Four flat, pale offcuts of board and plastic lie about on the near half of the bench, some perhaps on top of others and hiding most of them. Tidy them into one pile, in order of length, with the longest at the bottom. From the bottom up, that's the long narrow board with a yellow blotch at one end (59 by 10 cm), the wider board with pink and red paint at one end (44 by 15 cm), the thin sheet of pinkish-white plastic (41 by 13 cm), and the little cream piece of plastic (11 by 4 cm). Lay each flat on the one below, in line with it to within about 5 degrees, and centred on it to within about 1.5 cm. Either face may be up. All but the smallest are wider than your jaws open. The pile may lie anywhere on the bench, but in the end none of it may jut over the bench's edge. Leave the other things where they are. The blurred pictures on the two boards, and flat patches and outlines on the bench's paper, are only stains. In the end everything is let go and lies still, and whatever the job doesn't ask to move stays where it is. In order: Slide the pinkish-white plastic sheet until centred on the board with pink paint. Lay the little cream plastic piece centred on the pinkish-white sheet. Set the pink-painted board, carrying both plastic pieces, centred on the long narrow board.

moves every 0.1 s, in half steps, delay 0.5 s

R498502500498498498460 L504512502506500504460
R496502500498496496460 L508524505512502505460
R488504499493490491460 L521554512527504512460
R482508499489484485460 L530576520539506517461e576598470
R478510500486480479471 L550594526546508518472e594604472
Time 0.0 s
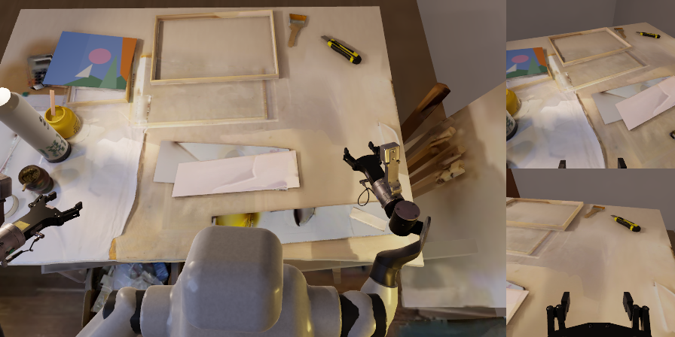C566 R574740377475528593597501525071e570762250 L383708324532559574593496463071e385703207

R476512498484476475488 L559598537550510522489
R472512498482472471500 L572598546544510525500
R472512498479470468500 L577594554538510523500
R468512499479468466500 L585578563528514526500
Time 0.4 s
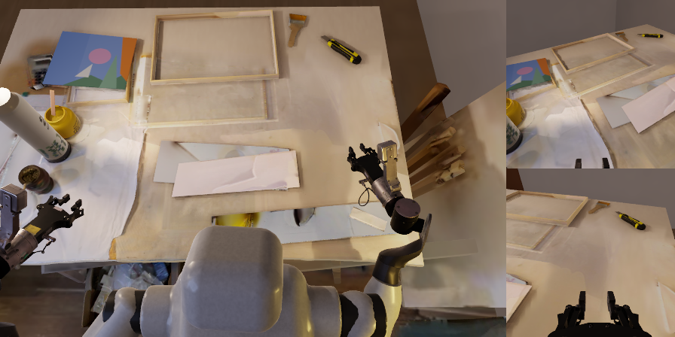C566 R572741376472533590595498531020e575760251 L385716326528551581592510462020e391710204

R468512499477466464500 L582570572520512526500
R464514499475462462500 L587548581504512530500
R464512501477460460500 L589538587491512533500
R464512501477460458500 L587512585477516536500
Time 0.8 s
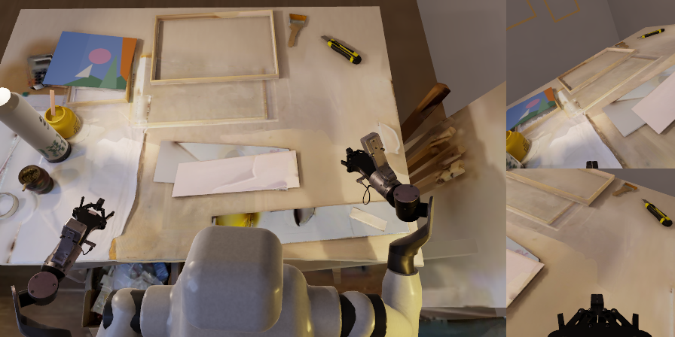C566 R566744376463550579586486549000e591751256 L395736335525527593584542465000e406727201

R462512501477460458500e520396599 L581502580463516535500
R462506503479462462500e500416596 L565488565457518538500
R468506505481466463500 L552484552453518536500
R464506505486470469500 L529486540451516534500
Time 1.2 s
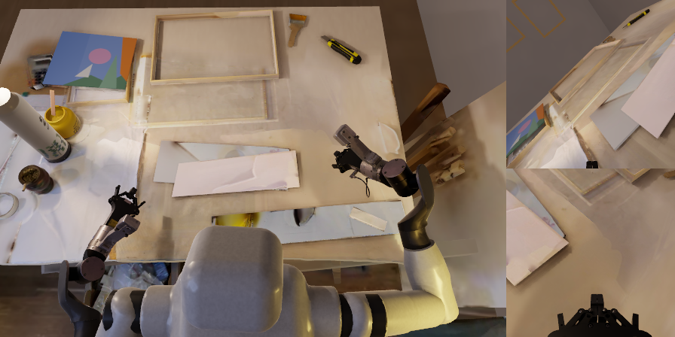C566 R558748374460572557565478573000e606733269 L410751350526527593569562463000e400735211

R464508503486472473500 L513488533451516536500e463402690
R470510500484472473500 L502496522445518536500e498424677
R474508504486474473500 L497496514437520539500e520426681
R476508504488478477500 L490498505431522542500e522378671
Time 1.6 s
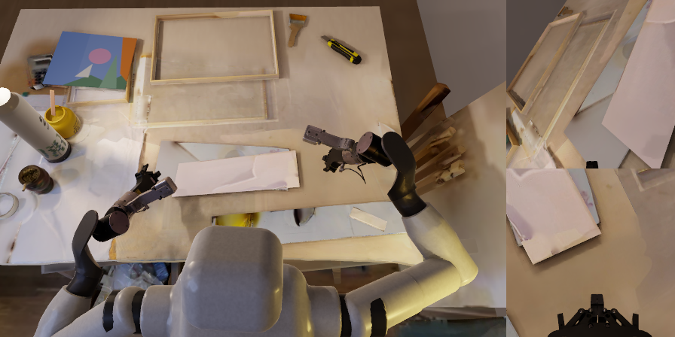C566 R550753373471590532535479591000e610715287 L425755363525560576549560437000e376732242

R476510502490480479500 L486500499429524542500e529330660
R480510502491484483500 L469500494435522543500e535310634
R484508501493486485500 L453498490441520543500e543306611
R492504501495492490500 L441492495455512538500e538334579
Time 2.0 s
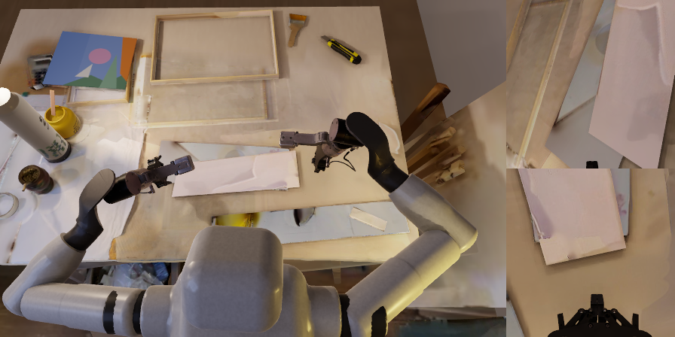C566 R543756372484598515511487598000e604700301 L430757366520583552531545416000e368718272

R494504498498496494500 L436488499468506533500e534368551
L448482508486500521500e522418524
Re494482502 L477486512499498508500
Re496482500 L498498502
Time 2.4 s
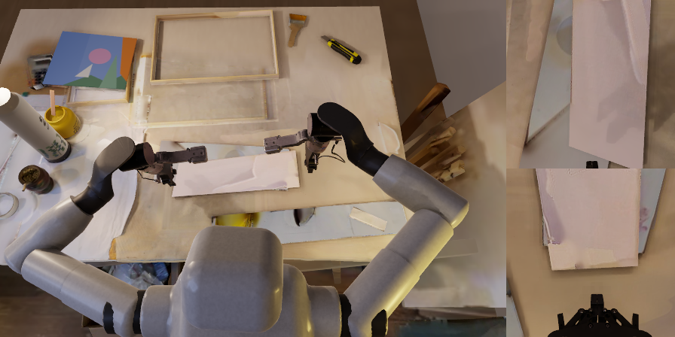C566 R538759372496600506496494600000e596689311 L435761364515596522513520403000e371705292

R502496504
hold
hold
hold
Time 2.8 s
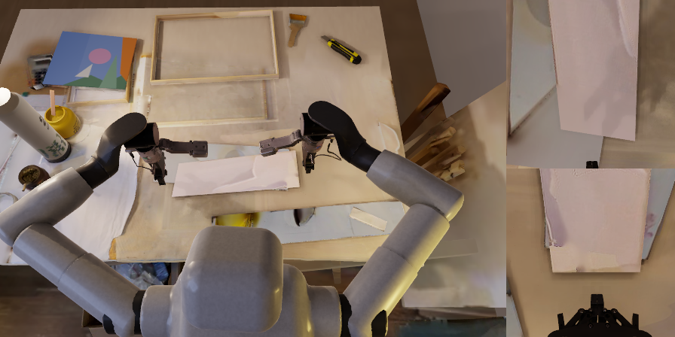C566 R537760371499600504493496600000e593686313 L427760364500600504507504400000e376686301

R500510500 L502506498
R500520500 L504514496
R500538496498498500500 L505530492
R500548494e494498504 L507540489e502496502
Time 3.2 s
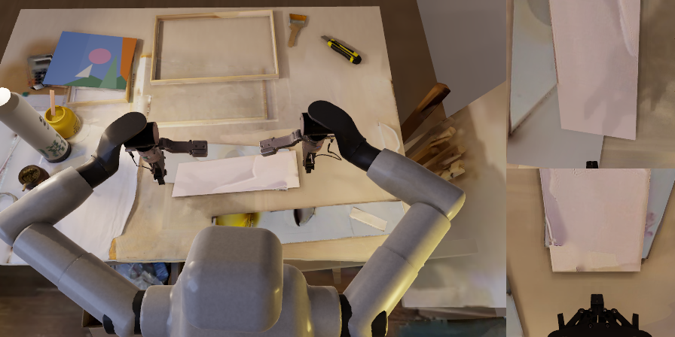C566 R537760372500600504493496600000e593684313 L427760364500600504507504400000e376686301

R502540494e492488505 L503534492e504488502
R506522500 L498520498
R502508502 L500508500
L502504498
hold
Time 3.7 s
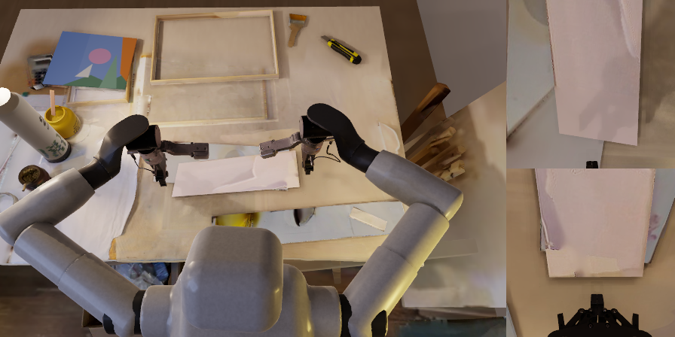C566 R537765372499600504493496600000e593685313 L428764363500600504508504400000e376686301

hold
R500504498 L500504498
R500506500 L500506498
R500508500 L500508500
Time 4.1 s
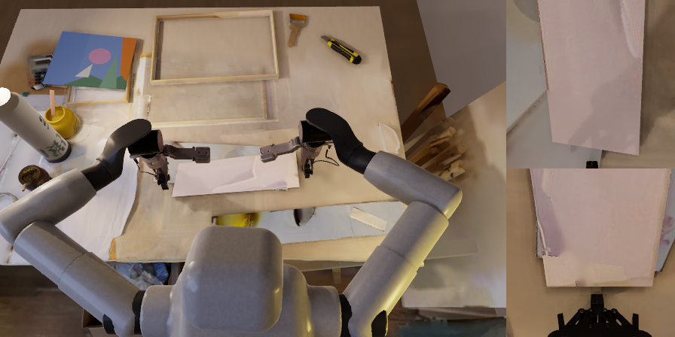C566 R537769371500600504492496600000e592684314 L428767363500600504508504400000e377685302

R500508500e494482502 L500508500e504484502
R500506498e492478503 L500506500e506480504
R504502504 L496502504
R500504502 L498504502
R500506500 L498506500
R500500500 L500500500
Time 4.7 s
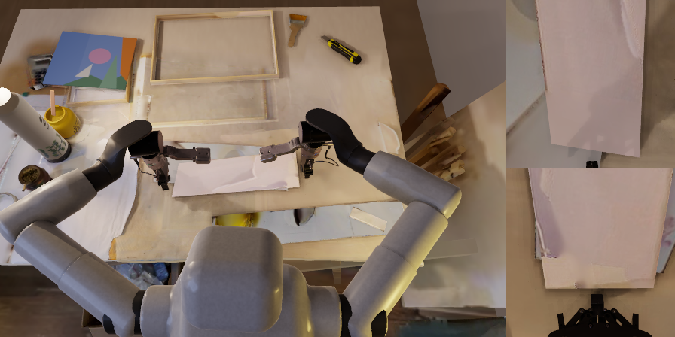C566 R537770371499600504493496600000e592685314 L428768362500600503507503400000e377685302

R500500500
hold
hold
R500502500
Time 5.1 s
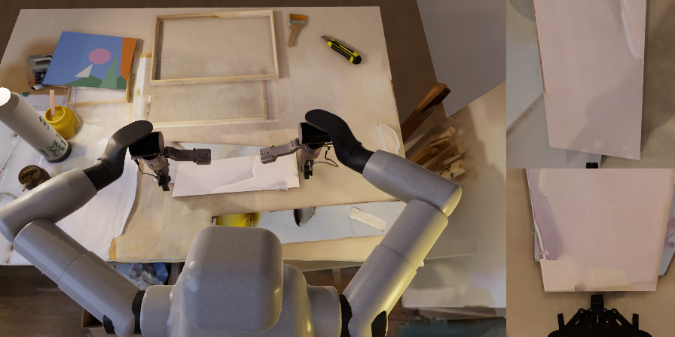C566 R537771371500600504492496600000e591682314 L428769362500600504507504400000e377683302

R500506500
R500508498
R500500500
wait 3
R496496496 L504500502
R490492495 L510500501
R482492495 L518500503
R478494496 L522500502
R478496498e487484507 L520500502
R480498500e485482507 L516500503e513482511
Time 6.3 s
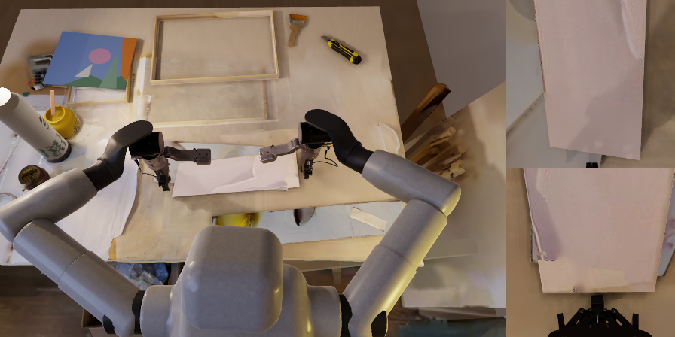C566 R537771372499600504493496600000e591682315 L428769362500600504507504400000e378683302

R486496501 L512500501e511482507
R486496497 L510500499
R486496495 L510500499
R486496495 L510500499
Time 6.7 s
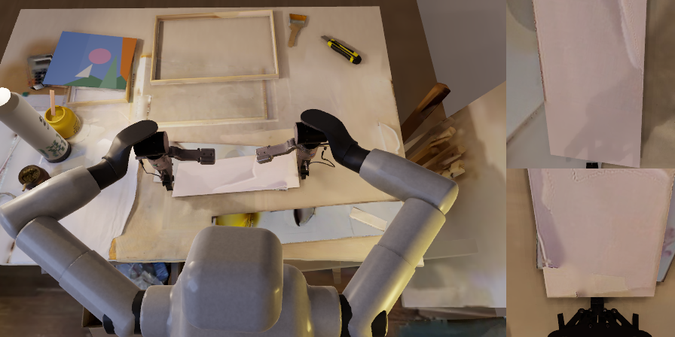C566 R534770371500600504493496600000e589682316 L431769363499600504508504400000e379683304

R486496495 L510500499
R486496495 L510500499
R486496495 L510500499
R486496495 L510500499
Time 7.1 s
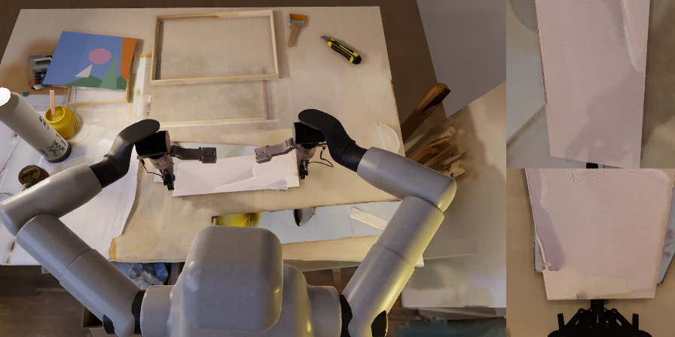C566 R534771371501600504494496600000e588680316 L431769363499600504509504400000e380681305

R484486495 L510492501
R484476495 L508482503
R467476495500504504500 L490478527502510498500
R452478496500510504500 L474480550502516498500
R440486497500512502500e465490519 L465488561500516498500
R438494497500514502500e462494521 L465492565500518498500e524484520
R448500498500510502500 L476500552500514498500e524484520
R456506497500506504500 L483502541502510500500
R470510496 L498506520500506498500
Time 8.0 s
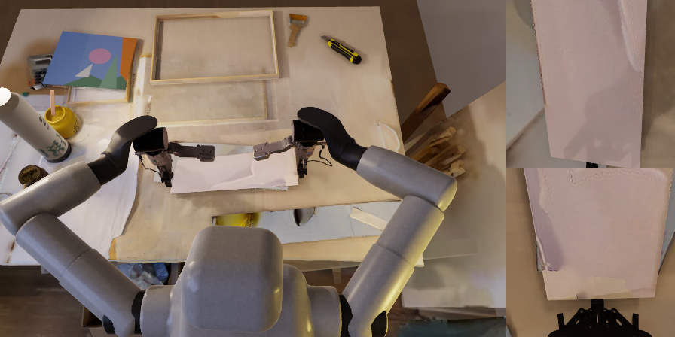C566 R532767371501600504498496600000e587679317 L429767366499600504504504400000e381680305

R480510498 L507510508
R486502499 L512506501
R486498499e492492503 L512500499e506492504
R486496499 L512498499e506490502
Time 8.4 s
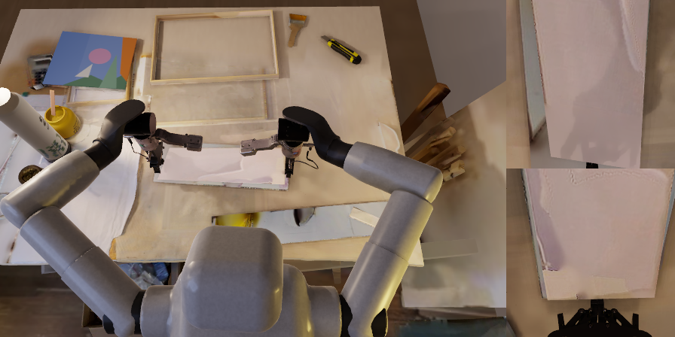C566 R523767371502600504508496600000e581678320 L421767378499600504494504400000e384678308

R488494499 L514494501
R488494499 L514494501
R488496497 L514496501
R488496497 L514496501
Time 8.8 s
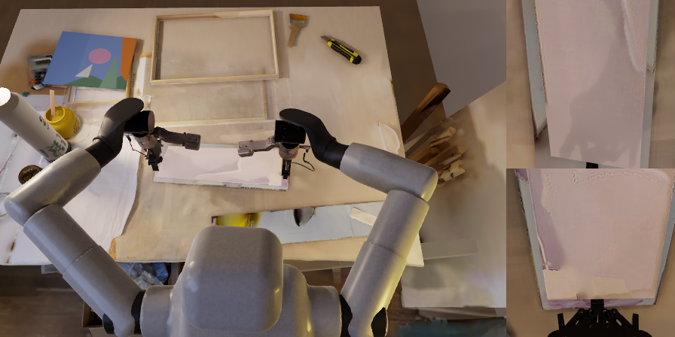C566 R522770371501600504510496599000e580680321 L419769379499600504493504400000e385678309

R488496497 L514496501
R498496496 L502496500
R510496495 L490498501
R514486497 L472488504498502498500
R516478497 L458480507494500500500
R529462488502504506540 L453472510492498501500
R544452476503506512540 L453468510490498501500
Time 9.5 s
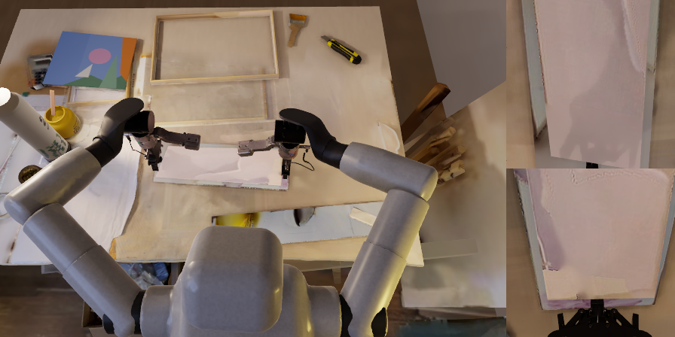C566 R522770371501600504509496599000e580679321 L419769379499600504492504400000e386677310

R571462454506512522540 L465474511494498500500
R589478437508514529530 L477482510496498500500
R603488428507516534517 L488490503e510486503
R603486428507516534508 L496496504e508486501
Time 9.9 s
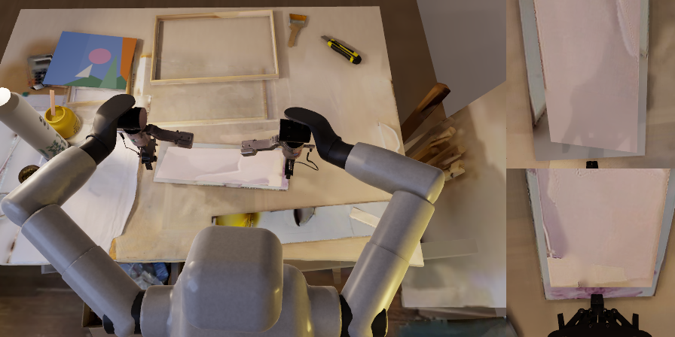C566 R525766370499600504509496600004e584678317 L414766379500600500490500400000e385677309

R605488428509518533500 L496496504
R605488428509518533500 L500496504
R605488428507518534500 L500496502
R605486430507518534500
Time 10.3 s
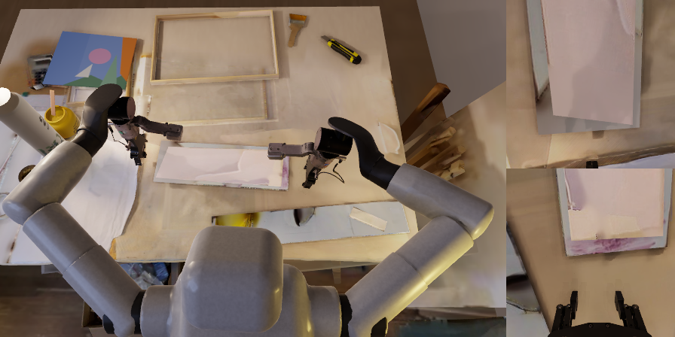C566 R540760360483598508517495598052e604680298 L408762380500600495491495401000e386676310

R599488434509518531500
R598488440508520529500
R582490451506516524500e475494416
R567492461503512518500e483470443
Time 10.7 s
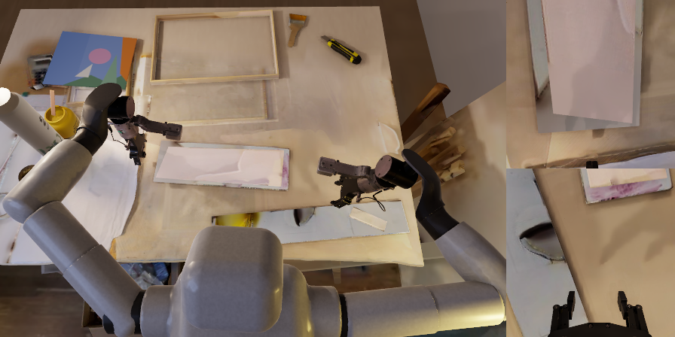C566 R561758345461591516528495596057e619692263 L407762381500600495491495401000e387674310

R548504468499508508500
R530504480500506506500
R513498493
R506500498e500482498
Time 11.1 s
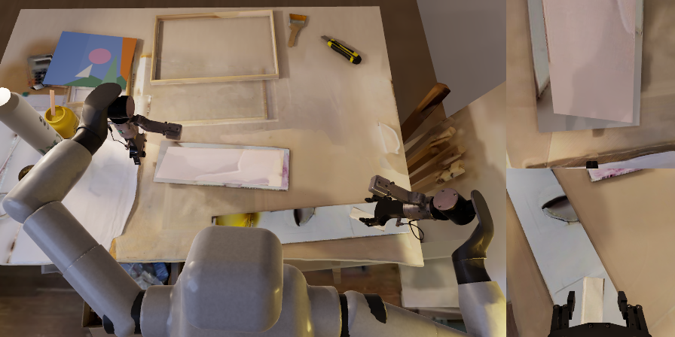C566 R579755331444579525539498592057e616703236 L407762381500600495491495401000e387674310

Re502482500
hold
hold
hold
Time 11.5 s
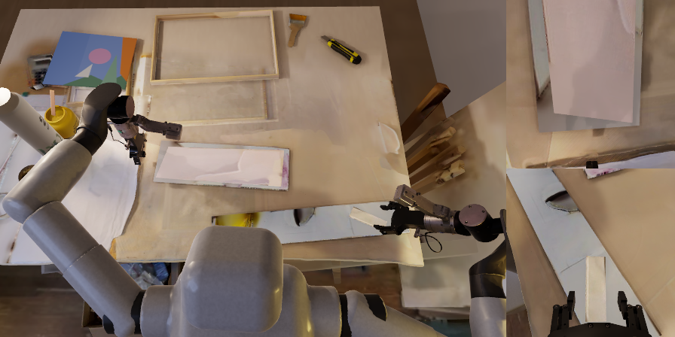C566 R588755326440574529543500590057e613700229 L407762381500600495491495400000e387674310

hold
hold
hold
hold
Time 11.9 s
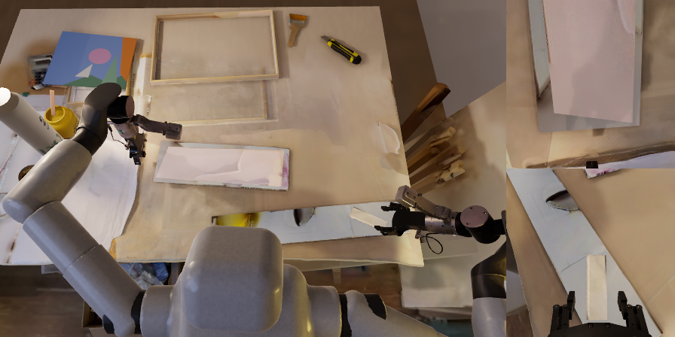C566 R588755326440574529544500590057e614698229 L407762381500600495491495400000e387674310

R490510505500500502500
R483520507500500504500
R469538509501498508500
R461552513503496508500e512474527
R472546506500496506500e510472525
R489536493
R498518496
R498506498
hold
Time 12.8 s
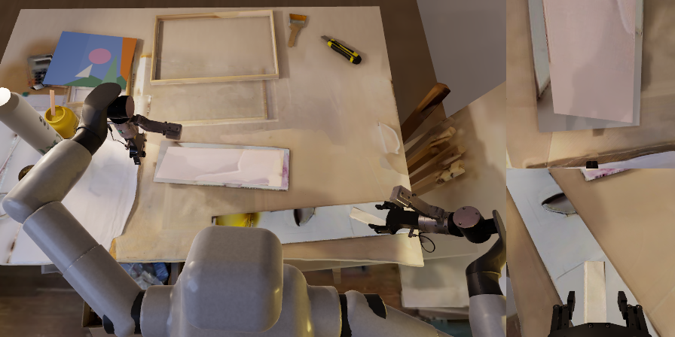C566 R584760329437571531544499590057e614698230 L407762381500600495491495400000e387674310

hold
R500502498
R500504498
R500506500
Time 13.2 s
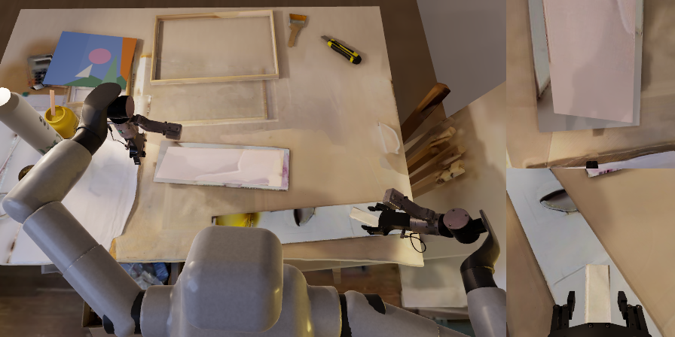C566 R581765329436570530542500591057e616695234 L407762381500600495491495400000e387674310

R500508500
R500506500
R500506500
R500500500
R500500500
hold
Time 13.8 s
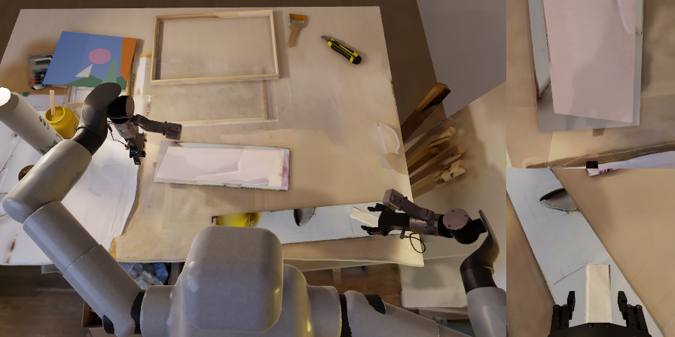C566 R581766329435570530542500591057e616695234 L407762381500600495491495400000e387674310

hold
R500500500500500500468
R500500500500500500468
R500502498500500500478
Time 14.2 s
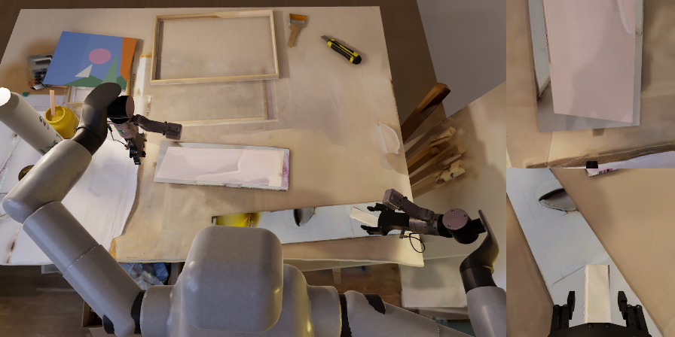C566 R581766329435570530542500591057e616695234 L407762381500600495491495400000e387674310

R500500498500500500492
R500500498500500500492
R500500498500500500492
R500488498
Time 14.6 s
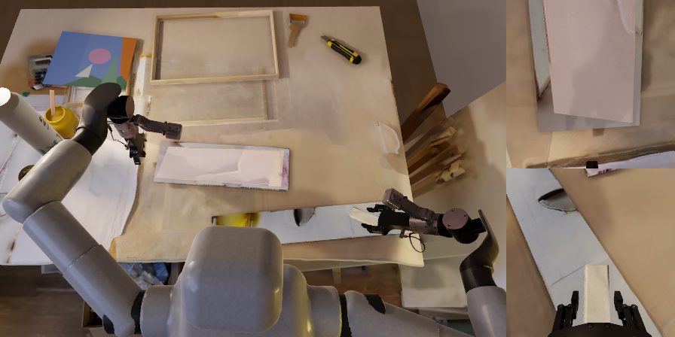C566 R581766330435570530542500591040e616695234 L407762381500600495491495400000e387674310

R498474498
R477462510502496500490
R455456518
R422470530500492500490e511486535
R399488542502490500490e517484561
R383502539500486500490
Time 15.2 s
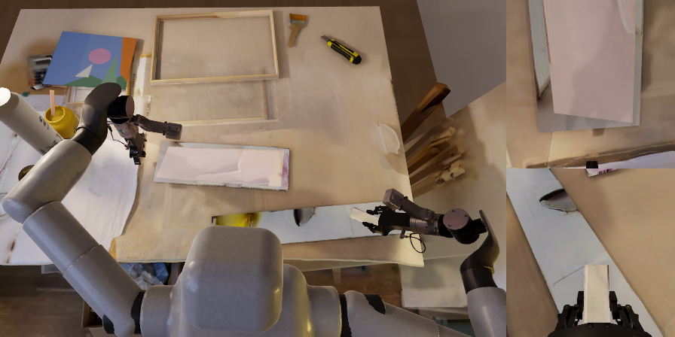C566 R581765329435570530543501590033e616695234 L407762381500600495491495400000e387674310

R381500540498486500490
R377498544500486500490
R377496548502486500490
R377496544500486500490
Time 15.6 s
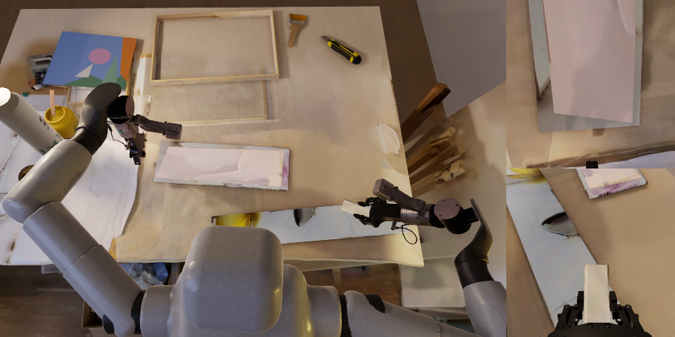C566 R571759334435570529540500591033e617694238 L407762381500600495491495400000e387674310

R377496544500488500490
R379496548500488500490
R381498548500486500490
R381498548502488500490e453532614
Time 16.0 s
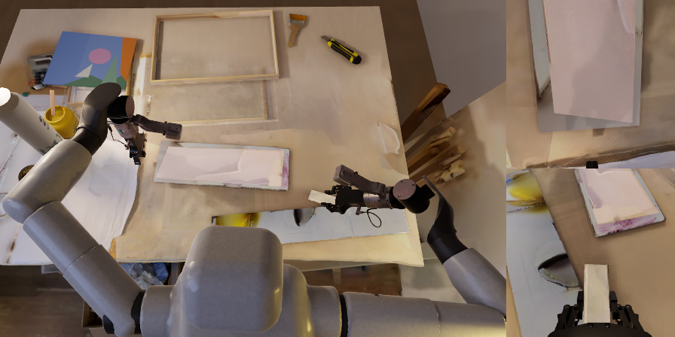C566 R547759344433571524533500594033e619693256 L407762381500600495491495400000e387674310

R379498548500488500490e442540609
R377500546498488502490
R379500548500490502490
R379498548500490502490
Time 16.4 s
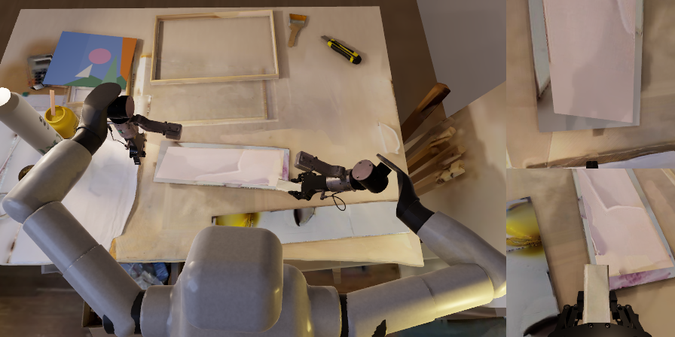C566 R523759353432571518525500597033e616695280 L407762381500600495491495400000e387674310

R381498546500488500490
R395498540500490500490e409524567
R409498537502492500490e416524551
R436520523
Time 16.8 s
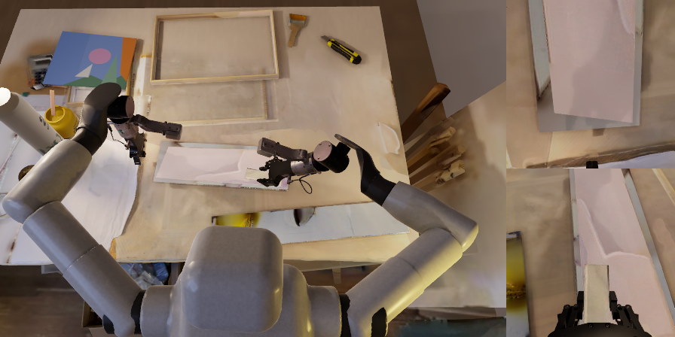C566 R499759364431571512518500598033e603700303 L407762381500600495491495400000e387674310

R459536515500496502490
R483536507
R494526500
R500512500
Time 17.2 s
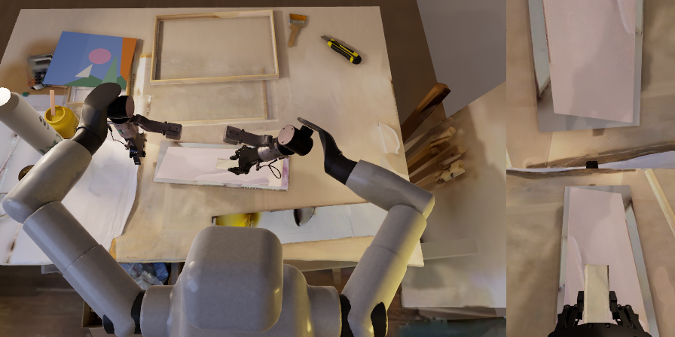C566 R477759373430571508511499599033e586703318 L407762381500600495491495400000e387674310

R500504502
hold
hold
hold
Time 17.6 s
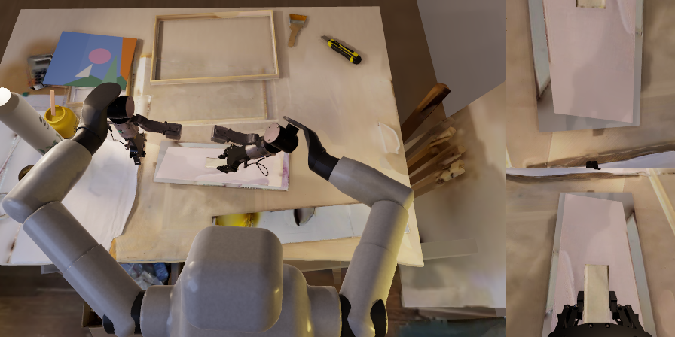C566 R469764375429570506508499600033e578707322 L407762381500600495491495400000e387674310

R502496500500500498515
R502494500500500500515
R506480500500500500512
R512468497
R542460497503502488500
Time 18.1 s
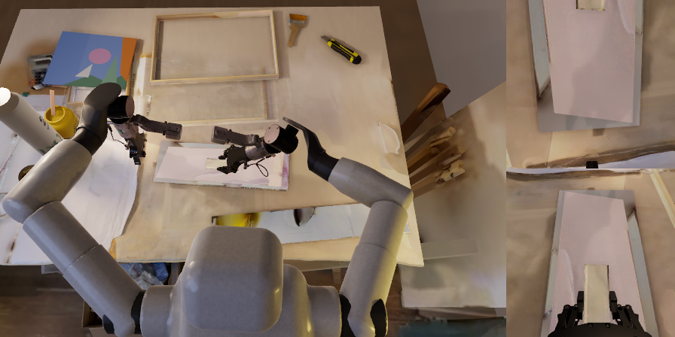C566 R469765375429570506508500600033e578707322 L407762381500600495491495400000e387674310

R570462494506504477500
R602480494511504463460
R624500492514506453460
R634506491516506451464e542458473
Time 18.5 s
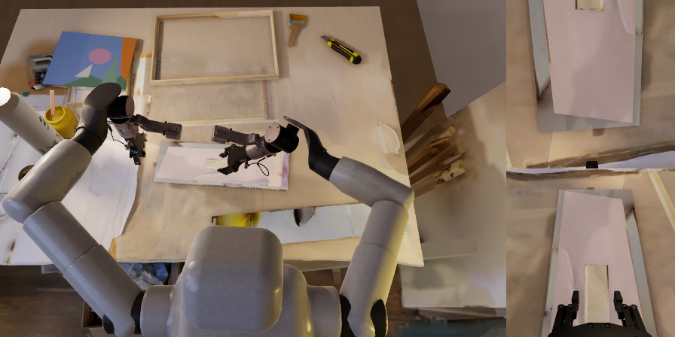C566 R470763375430571506509500600047e579706322 L407762381500600495491495400000e387674310

R634506489516506449483e538460473
R625506488512506451500
R619504489512506453500
R602504492511506461500
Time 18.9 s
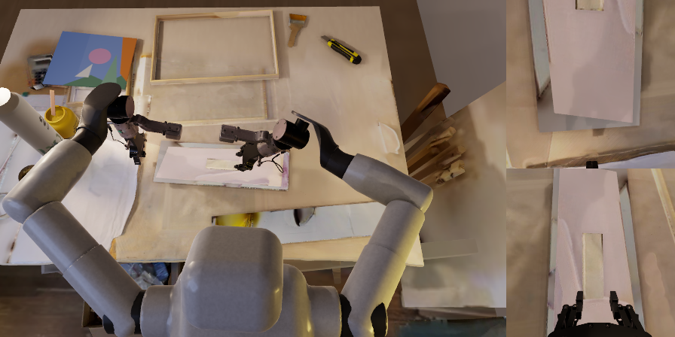C566 R487759374447584513511492599026e586697319 L407762381500600495491495400000e387674310

R582504492508504469500
R554502494506502479500
R534500495503500488500
R514500497
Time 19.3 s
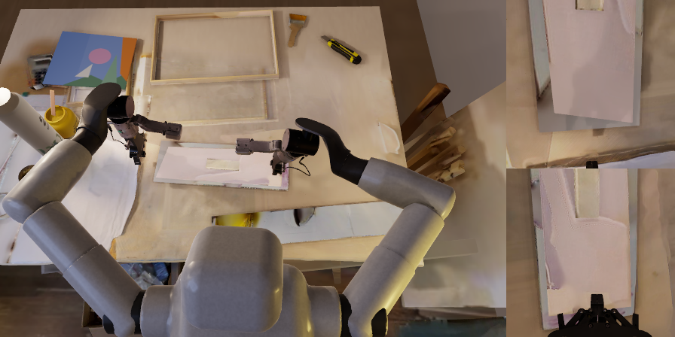C566 R515761373481595524511478597000e592689314 L407762381500600495491495400000e387674310

R504498498
hold
hold
hold
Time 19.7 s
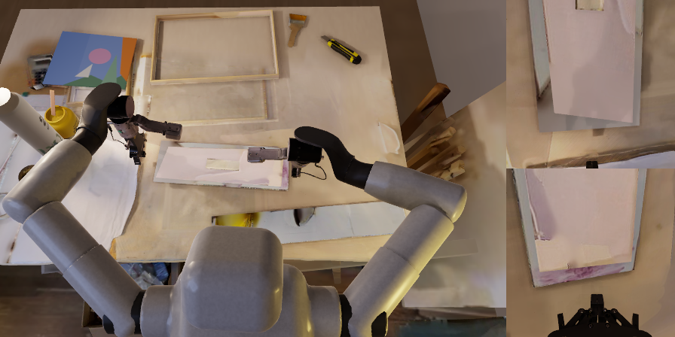C566 R529762372501595530508470595000e594683312 L407762381500600495491495400000e387674310

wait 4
R500508500 L510510499
R498516500 L520520500
R496534502 L528536496
R494544502 L528548496
R490536501 L524538494
R484520501 L522522494
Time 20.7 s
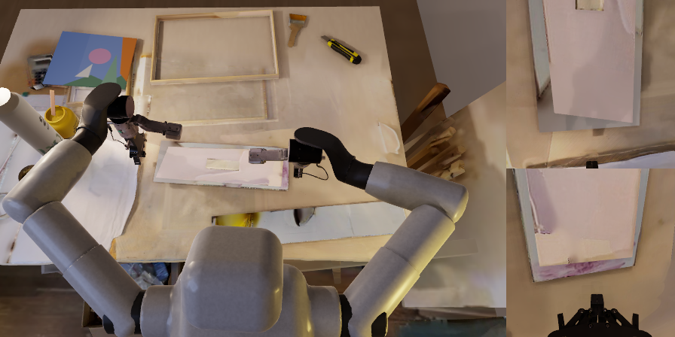C566 R530762372502595530507470595000e594682312 L407762381500600495492495400000e387675310

R476506504e481494514 L526508496
R472502504e477488516 L530504496
R477496508 L528500498
R476496506 L528500498
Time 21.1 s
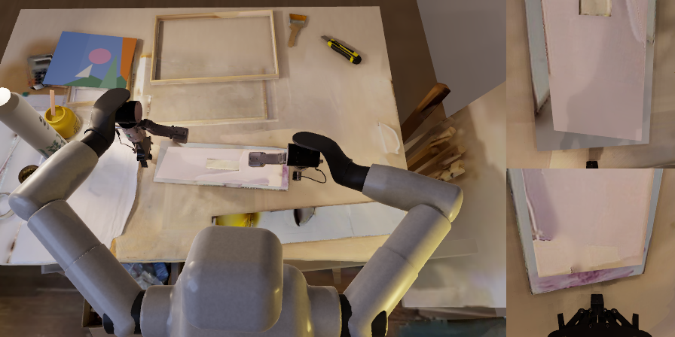C566 R530768372503595530507470595000e594686313 L411768381500600496492496400000e388676312

R478496502 L528500496
R478496500 L526500494
R478496500502496504500 L526500494500506496500
R478496500502496504500 L526500494500506496500
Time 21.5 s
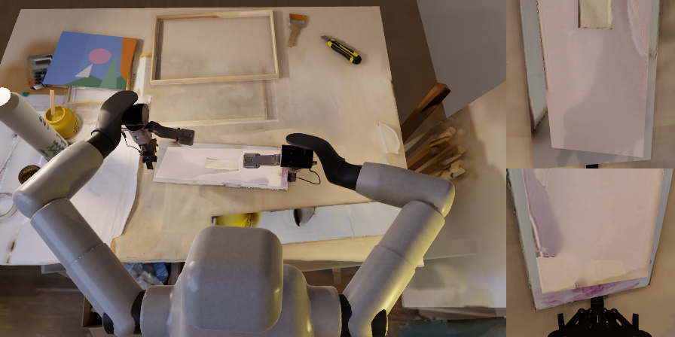C566 R527770372503596529508471595000e591686315 L415770381499600495493495400000e390677313

R478494498500496504500e494492502 L525500492
R478494498500494506500e494490502 L525500492
R476494500500494504500 L526500494
R476494500500494504500 L526500494
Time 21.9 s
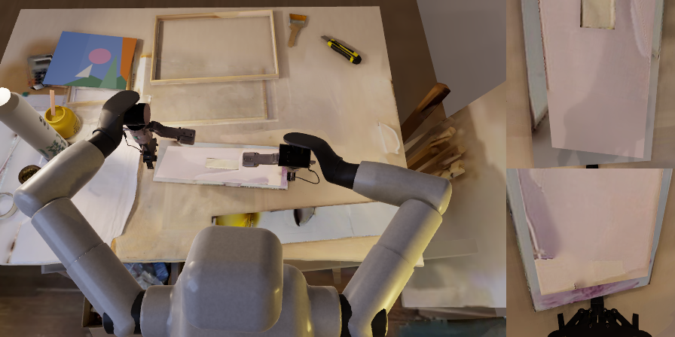C566 R527770372505595530509470595000e589686316 L415770381498600496494496400000e390677313

R476494500500494504500 L526500494
R476494500500494504500 L526500494
R476494500500494506500 L526500494
R476494500500494506500 L526500494
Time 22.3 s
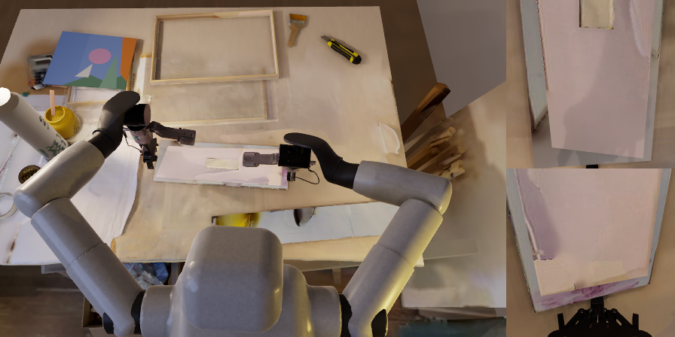C566 R527770372505595530510470595000e589685316 L415770381498600497493496400000e390677313

R478494498500494504500 L526500494
R478494498500494504500 L526500494
R476494498500494504500 L526500494
R480490498502494504500 L527494492
R482484495502494504500 L529488490
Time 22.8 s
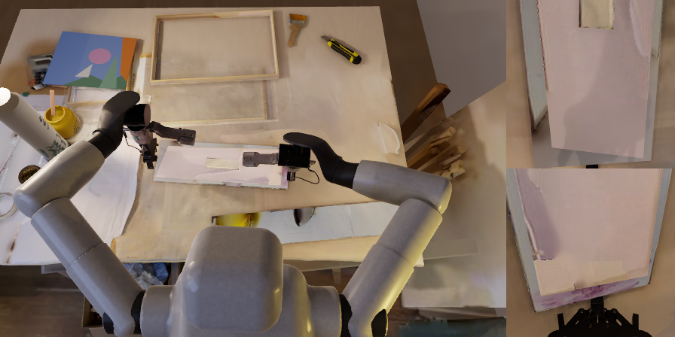C566 R527770373505595529510470595000e589685316 L415770381498600497493496400000e390677313

R486476495500494506500 L533480487
R488470495500494506500 L535474485
R486474497502494504500e500468494 L533478487498502496500
R484480497502494504500e494466496 L531484490
R482484501502494504500 L529492492498504494500
R480488504502494504500 L528494494498506494500
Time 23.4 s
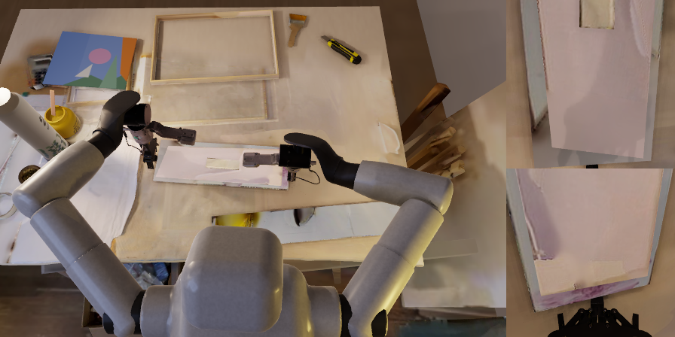C566 R527770372505596529510470595000e589684316 L415769380498600497493496400000e390676313

R478492502502494504500 L526496494500504496500
R478492502502494504500 L526496494
R478492500502494504500 L526496494498504494500
R476492500502494504500 L526498494498506494500
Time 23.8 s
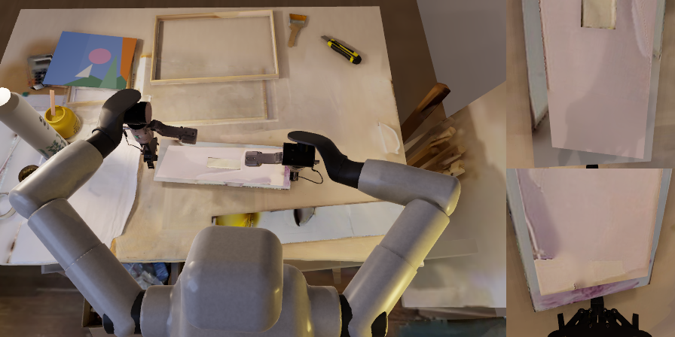C566 R528766371504596529510471595000e590679314 L417766379497600496494496400000e389674312

R478492502502494504500 L526498494498504496500
R478492502502496504500 L526498494500504496500
R478492502502496504500 L526498494500504496500
R476492500500494504500 L524498494498504494500
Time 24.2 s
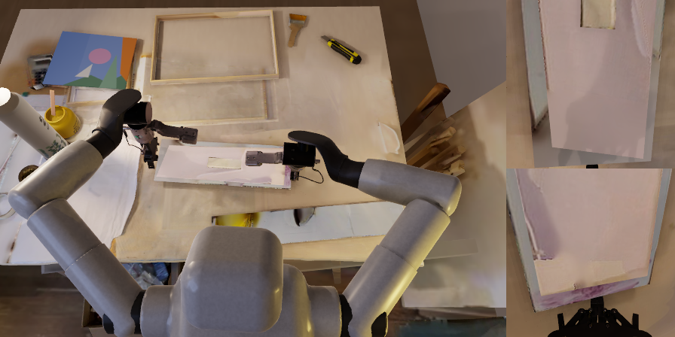C566 R529766371505596529509471595000e590679314 L417765379497600496494496400000e389674312

R474492500500494504500 L524498496498504496500
R476492502502494506500 L524498496498504496500
R478492502502494506500 L526498494498504496500
R478492502502494504500 L526498494498504494500
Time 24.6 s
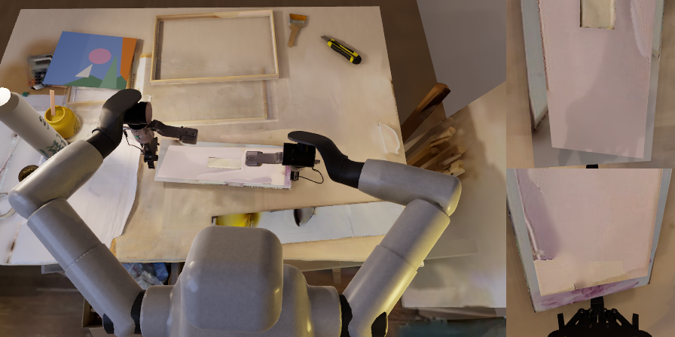C566 R529766371505595529509470595000e590679314 L417765379497600496494496400000e389674312

R476492502500494504500 L526498494500504494500
R476492502500494504500 L526498494500504494500
R478492502502494504500 L526496494498506496500
R478492502502494504500 L526496494498506496500
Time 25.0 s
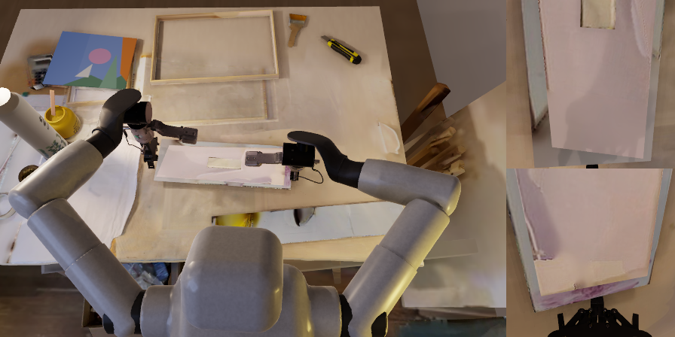C566 R529766371505595529509470595000e590678314 L417765379497600496494496400000e389674312

R478492502502496506500 L526496496498504496500
R478492502502496506500 L526496496500504496500
R478492500502494504500 L526498496500504494500
R478492500502494504500 L526498494498504494500
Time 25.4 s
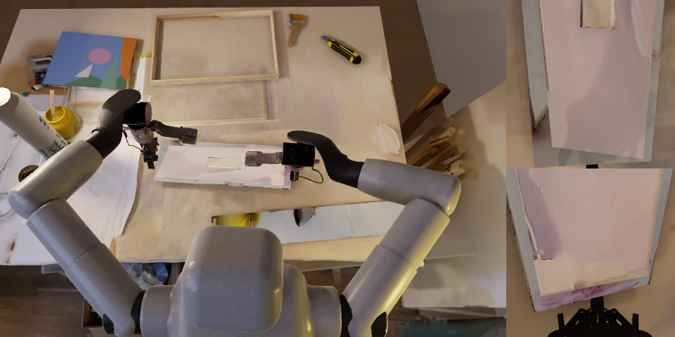C566 R529766371505596529509471595000e590678314 L417765379498600496494496400000e389674312

R478492500502494504500 L526498494498504494500
R478492502500494504500 L526498494498504496500
R478492502500496504500 L526496494498504496500
R478492502502496504500 L526496494500504496500
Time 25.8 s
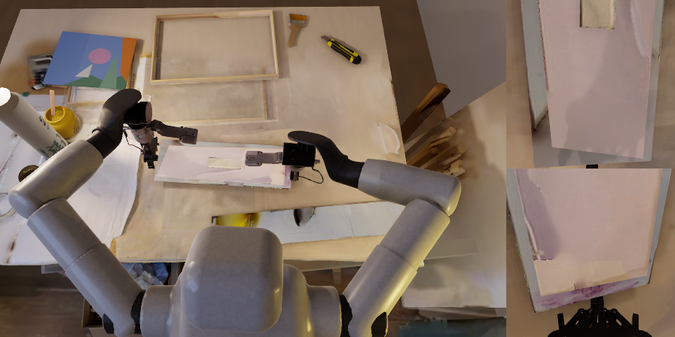C566 R529766371505595529509470595000e590679314 L417765379497600496494496400000e389674312

R478492502502494504500 L526498496500504494500
R476492502502494506500 L526498494498506494500
R476492500502494506500 L524498494498506496500
R476492500502494506500 L524498496
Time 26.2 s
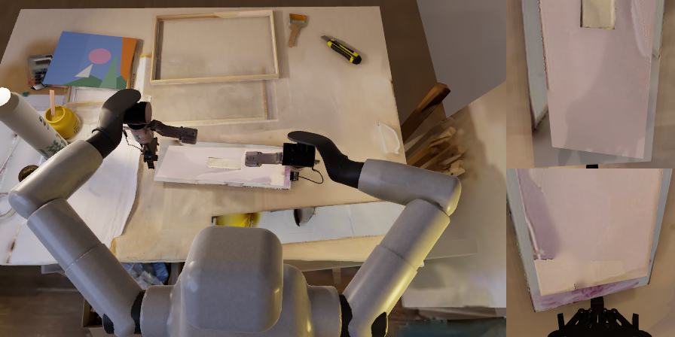C566 R529766371505596529509471595000e590678314 L417765379497600496494496400000e389674312

R476490502500494504500 L524498496
R476490502500494504500 L524498496
R476490502502494504500 L524498494
R476492502502494506500 L524498494
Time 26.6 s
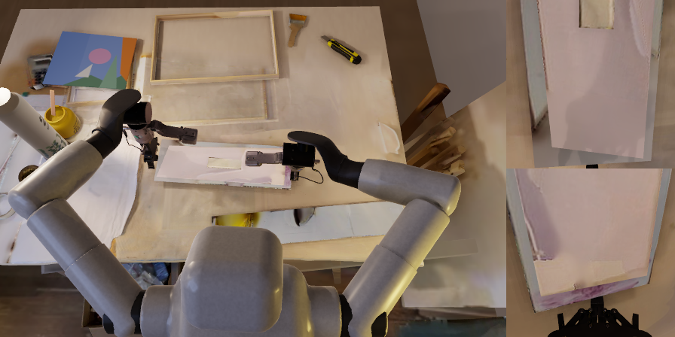C566 R529766371505595529509470595000e590678314 L417765379498600496494496400000e389674312

R476492502502494506500 L524498494498504496500
R482492497502494504500 L531498490
R490492495502494504500 L537498483
R507490485502494504500 L554498470500502494500
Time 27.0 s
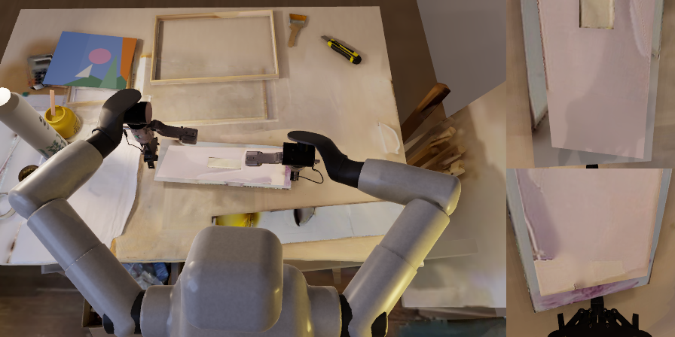C566 R529766371505596529509471595000e590678314 L417765379498600496494496400000e389674312

R518490476502492506500 L565496459500500494500
R532492467500490506500e539474455 L578494446498502494500
R541492463500490504500e542472447 L586494441498502494500
R545488464502490504500 L589494437498502494500
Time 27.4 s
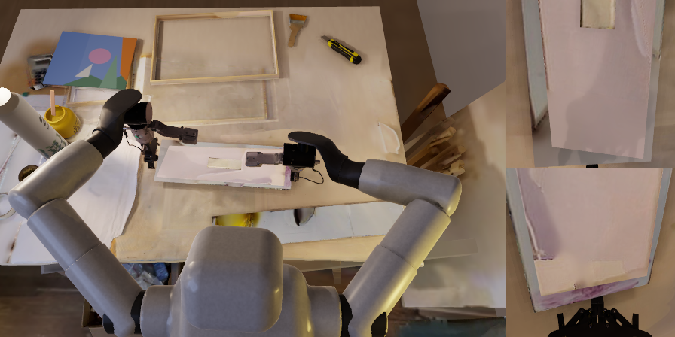C566 R529766370505596529509471595000e591678313 L417765379497600496494496400000e389674312

R543490462502490504500 L587492435
R541490461502492504500 L587492435500502494500
R541490461500492504500 L587494435500502494500
R541492459500490506500 L585494435498502496500
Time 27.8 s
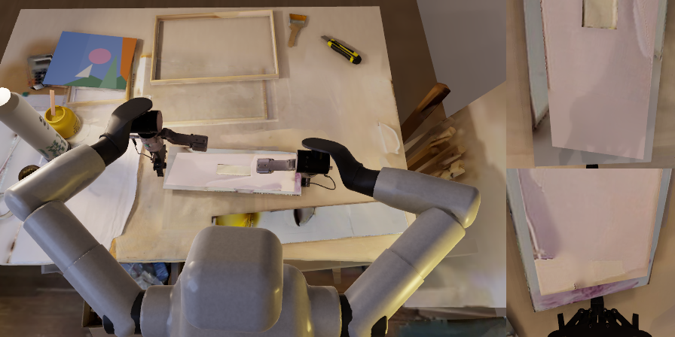C566 R538766365504596529507471595000e598676306 L426766371497600496497496400000e388673310

R541492459500490506500e547538414 L585494435
R541492459500490506500e545556410 L587494433498504496500
R539494459500492506500 L585494433498502494500
R539494455500492506500 L585494433498502494500
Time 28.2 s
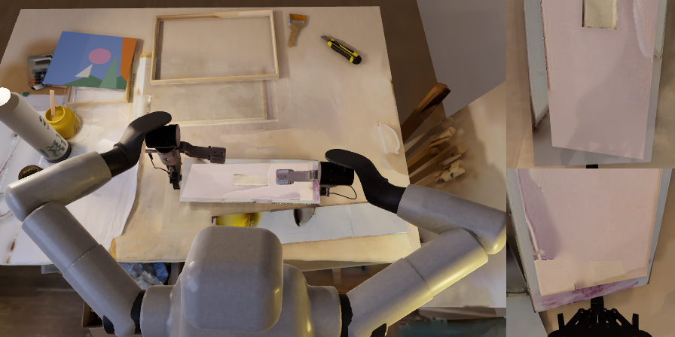C566 R551766358504595530504470595000e608675293 L439765360498600497501497400000e388672310

R539494455498490506500 L583494435498504494500
R539496455498492506500 L583494435498504494500e550466522
R539496457500492506500 L583494437e566442521
R537496455500492506500 L580492444504504498500
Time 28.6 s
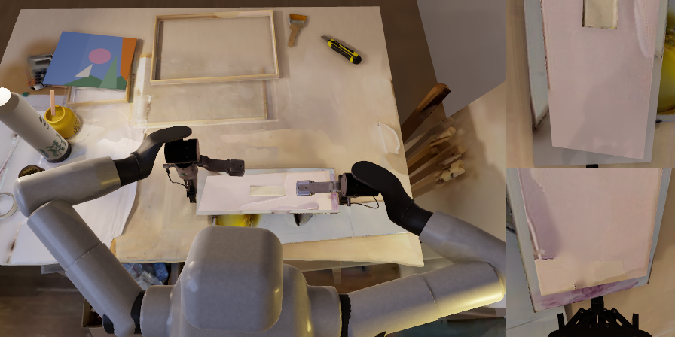C566 R565765350502595530500470595000e616683275 L452765349498600496504497400000e391673312

R537498455498492506500e488522419 L580492446
R533502455498492506500e488494431 L576492448502502496500e564470517
R530510451494492504500 L573490454e567458511
R517518463494496504500 L560502473504502494500
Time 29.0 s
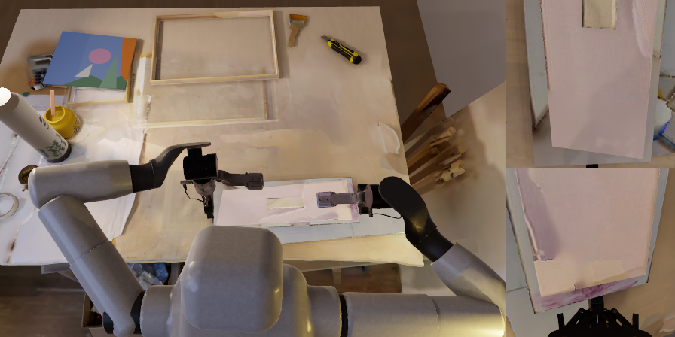C566 R578765342502595530497470595000e619696256 L466765336499600494508494400000e396673317

R506522475498496504500 L549512484503502492500
R491522487498494506500e499474486 L534512493503502492500e538470497
R483520491496496506500e504464500 L526510498502502494500e535464491
R479516490494494504500 L520500504
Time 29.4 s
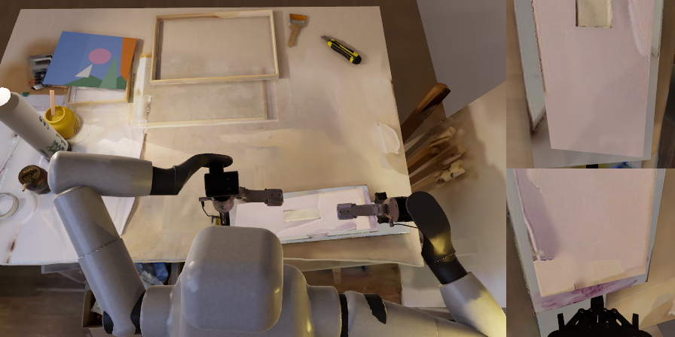C566 R589764335500595532494468595000e617703240 L477765324497600493509494401000e408666320

R479508492496496504500 L520496504504500494500
R478502496498496504500 L520496504501500492500
R478500498500496504500 L520496504502500494500
R478500498500494504500 L520496502502500494500
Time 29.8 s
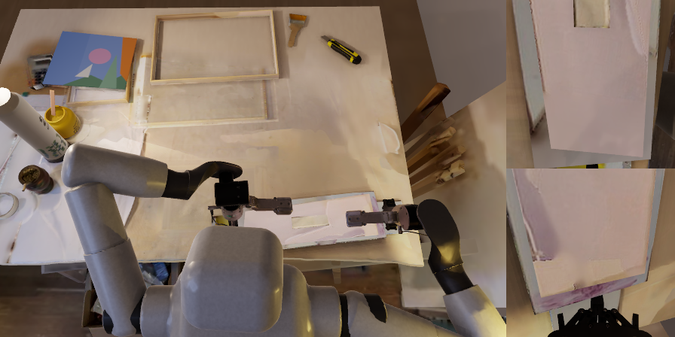C566 R594767332500595532494468595000e615703234 L482768321498600494508494400000e416661321

R478500496498494504500 L520496504502500494500
R478500496498494504500 L520496504502500494500
R478500496498494504500 L520496504502500494500
R479502494498498504500 L519496511502504494500
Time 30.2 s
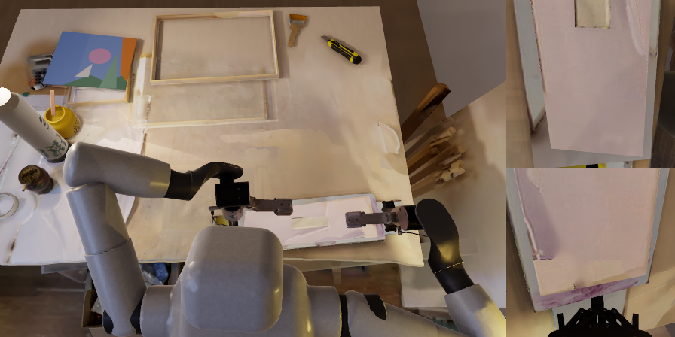C566 R594768332500595530494470595000e616701235 L482768321497600495508495400000e418659320

R481502489498500504500 L517496517502506494500
R493502492 L503496514502504494500e499478486
R508502495e500480494 L491496507502502494500e494466478
R512490497e500476494 L484484505
R518480499 L484476499
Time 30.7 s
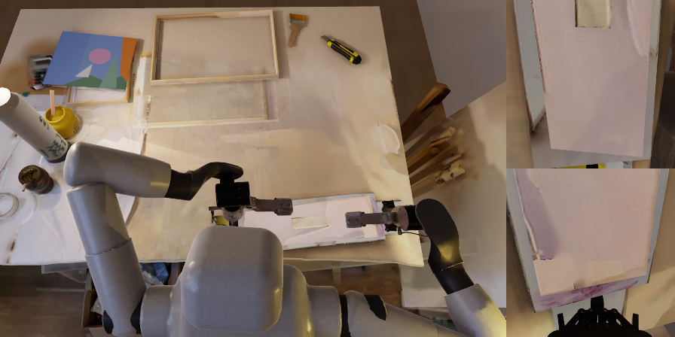C566 R594768332500595531494469595000e616701235 L482768321497600495508495400000e419658320

R530460502500500506500 L470458498e475458460
R542446505501498512500 L458442497e461448443
R559452509501498514500e500478494 L444446502
R563466509501498516500e502468500 L440460499
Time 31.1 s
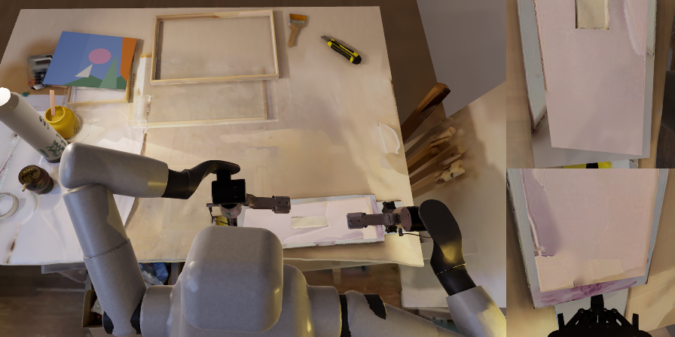C566 R594768331498595530494470595000e615699233 L481767323500600495505495400000e418655317

R552484502499498510500 L456476495
R534492501 L474486496
R514496503 L486494497e497484482
R504498502e500488502 L494500498e505486488
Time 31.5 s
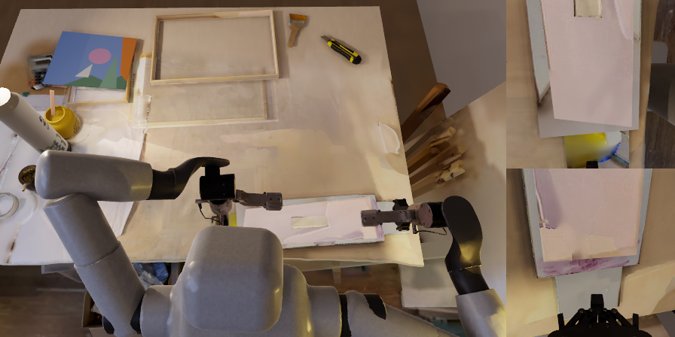C566 R600760330491595529494470595000e615698232 L475758322500600495505495400000e412649310

Re500488500 L496502498
L498502496
hold
hold
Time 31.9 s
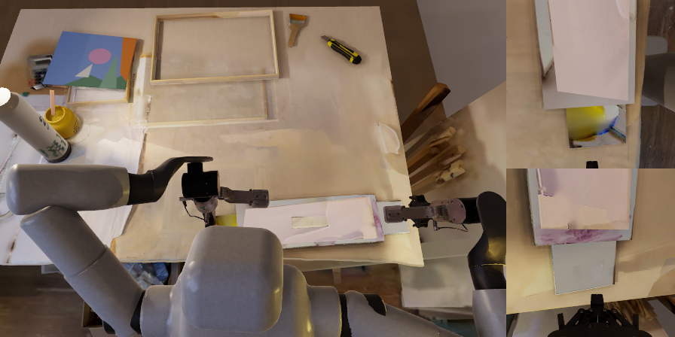C566 R609756331485595529494470595000e615695232 L467754322500600496505496400000e404646304

hold
hold
hold
hold
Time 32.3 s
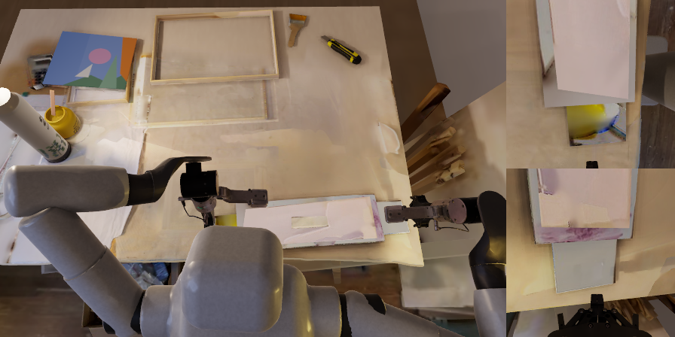C566 R609756331485595529494470595000e615694232 L467753322500600496505496400000e404645303

hold
hold
hold
hold
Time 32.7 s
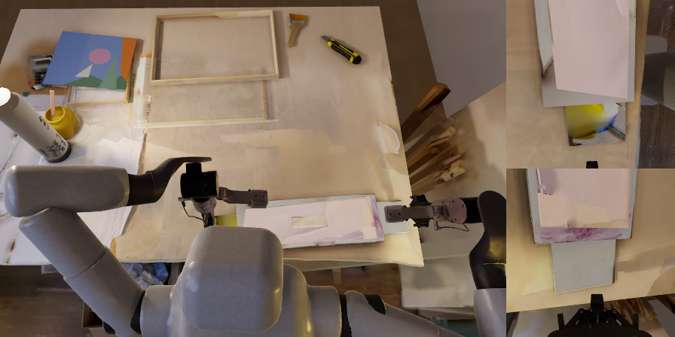C566 R609756331485595529494470595000e615694232 L466754322500600496505496400000e404645303

hold
hold
hold
hold
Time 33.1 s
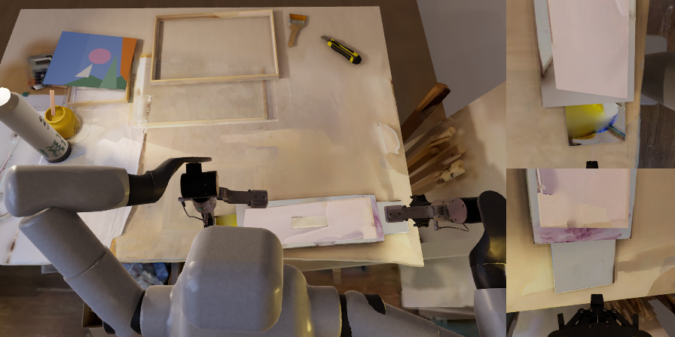C566 R609756331485595529494470595000e615694232 L466754322500600495505495400000e404645303

hold
hold
hold
hold
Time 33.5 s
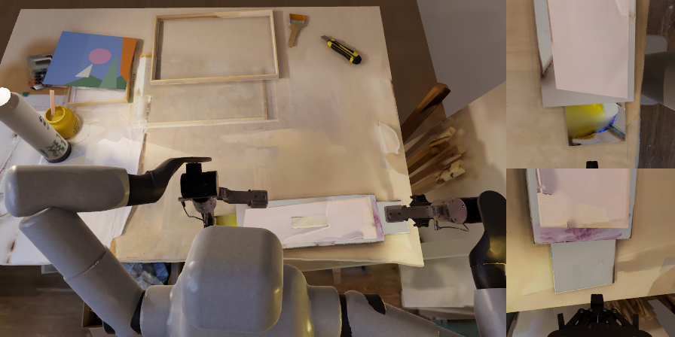C566 R609756331485595529494470595000e615694232 L466754322500600495505495400000e404645303

done
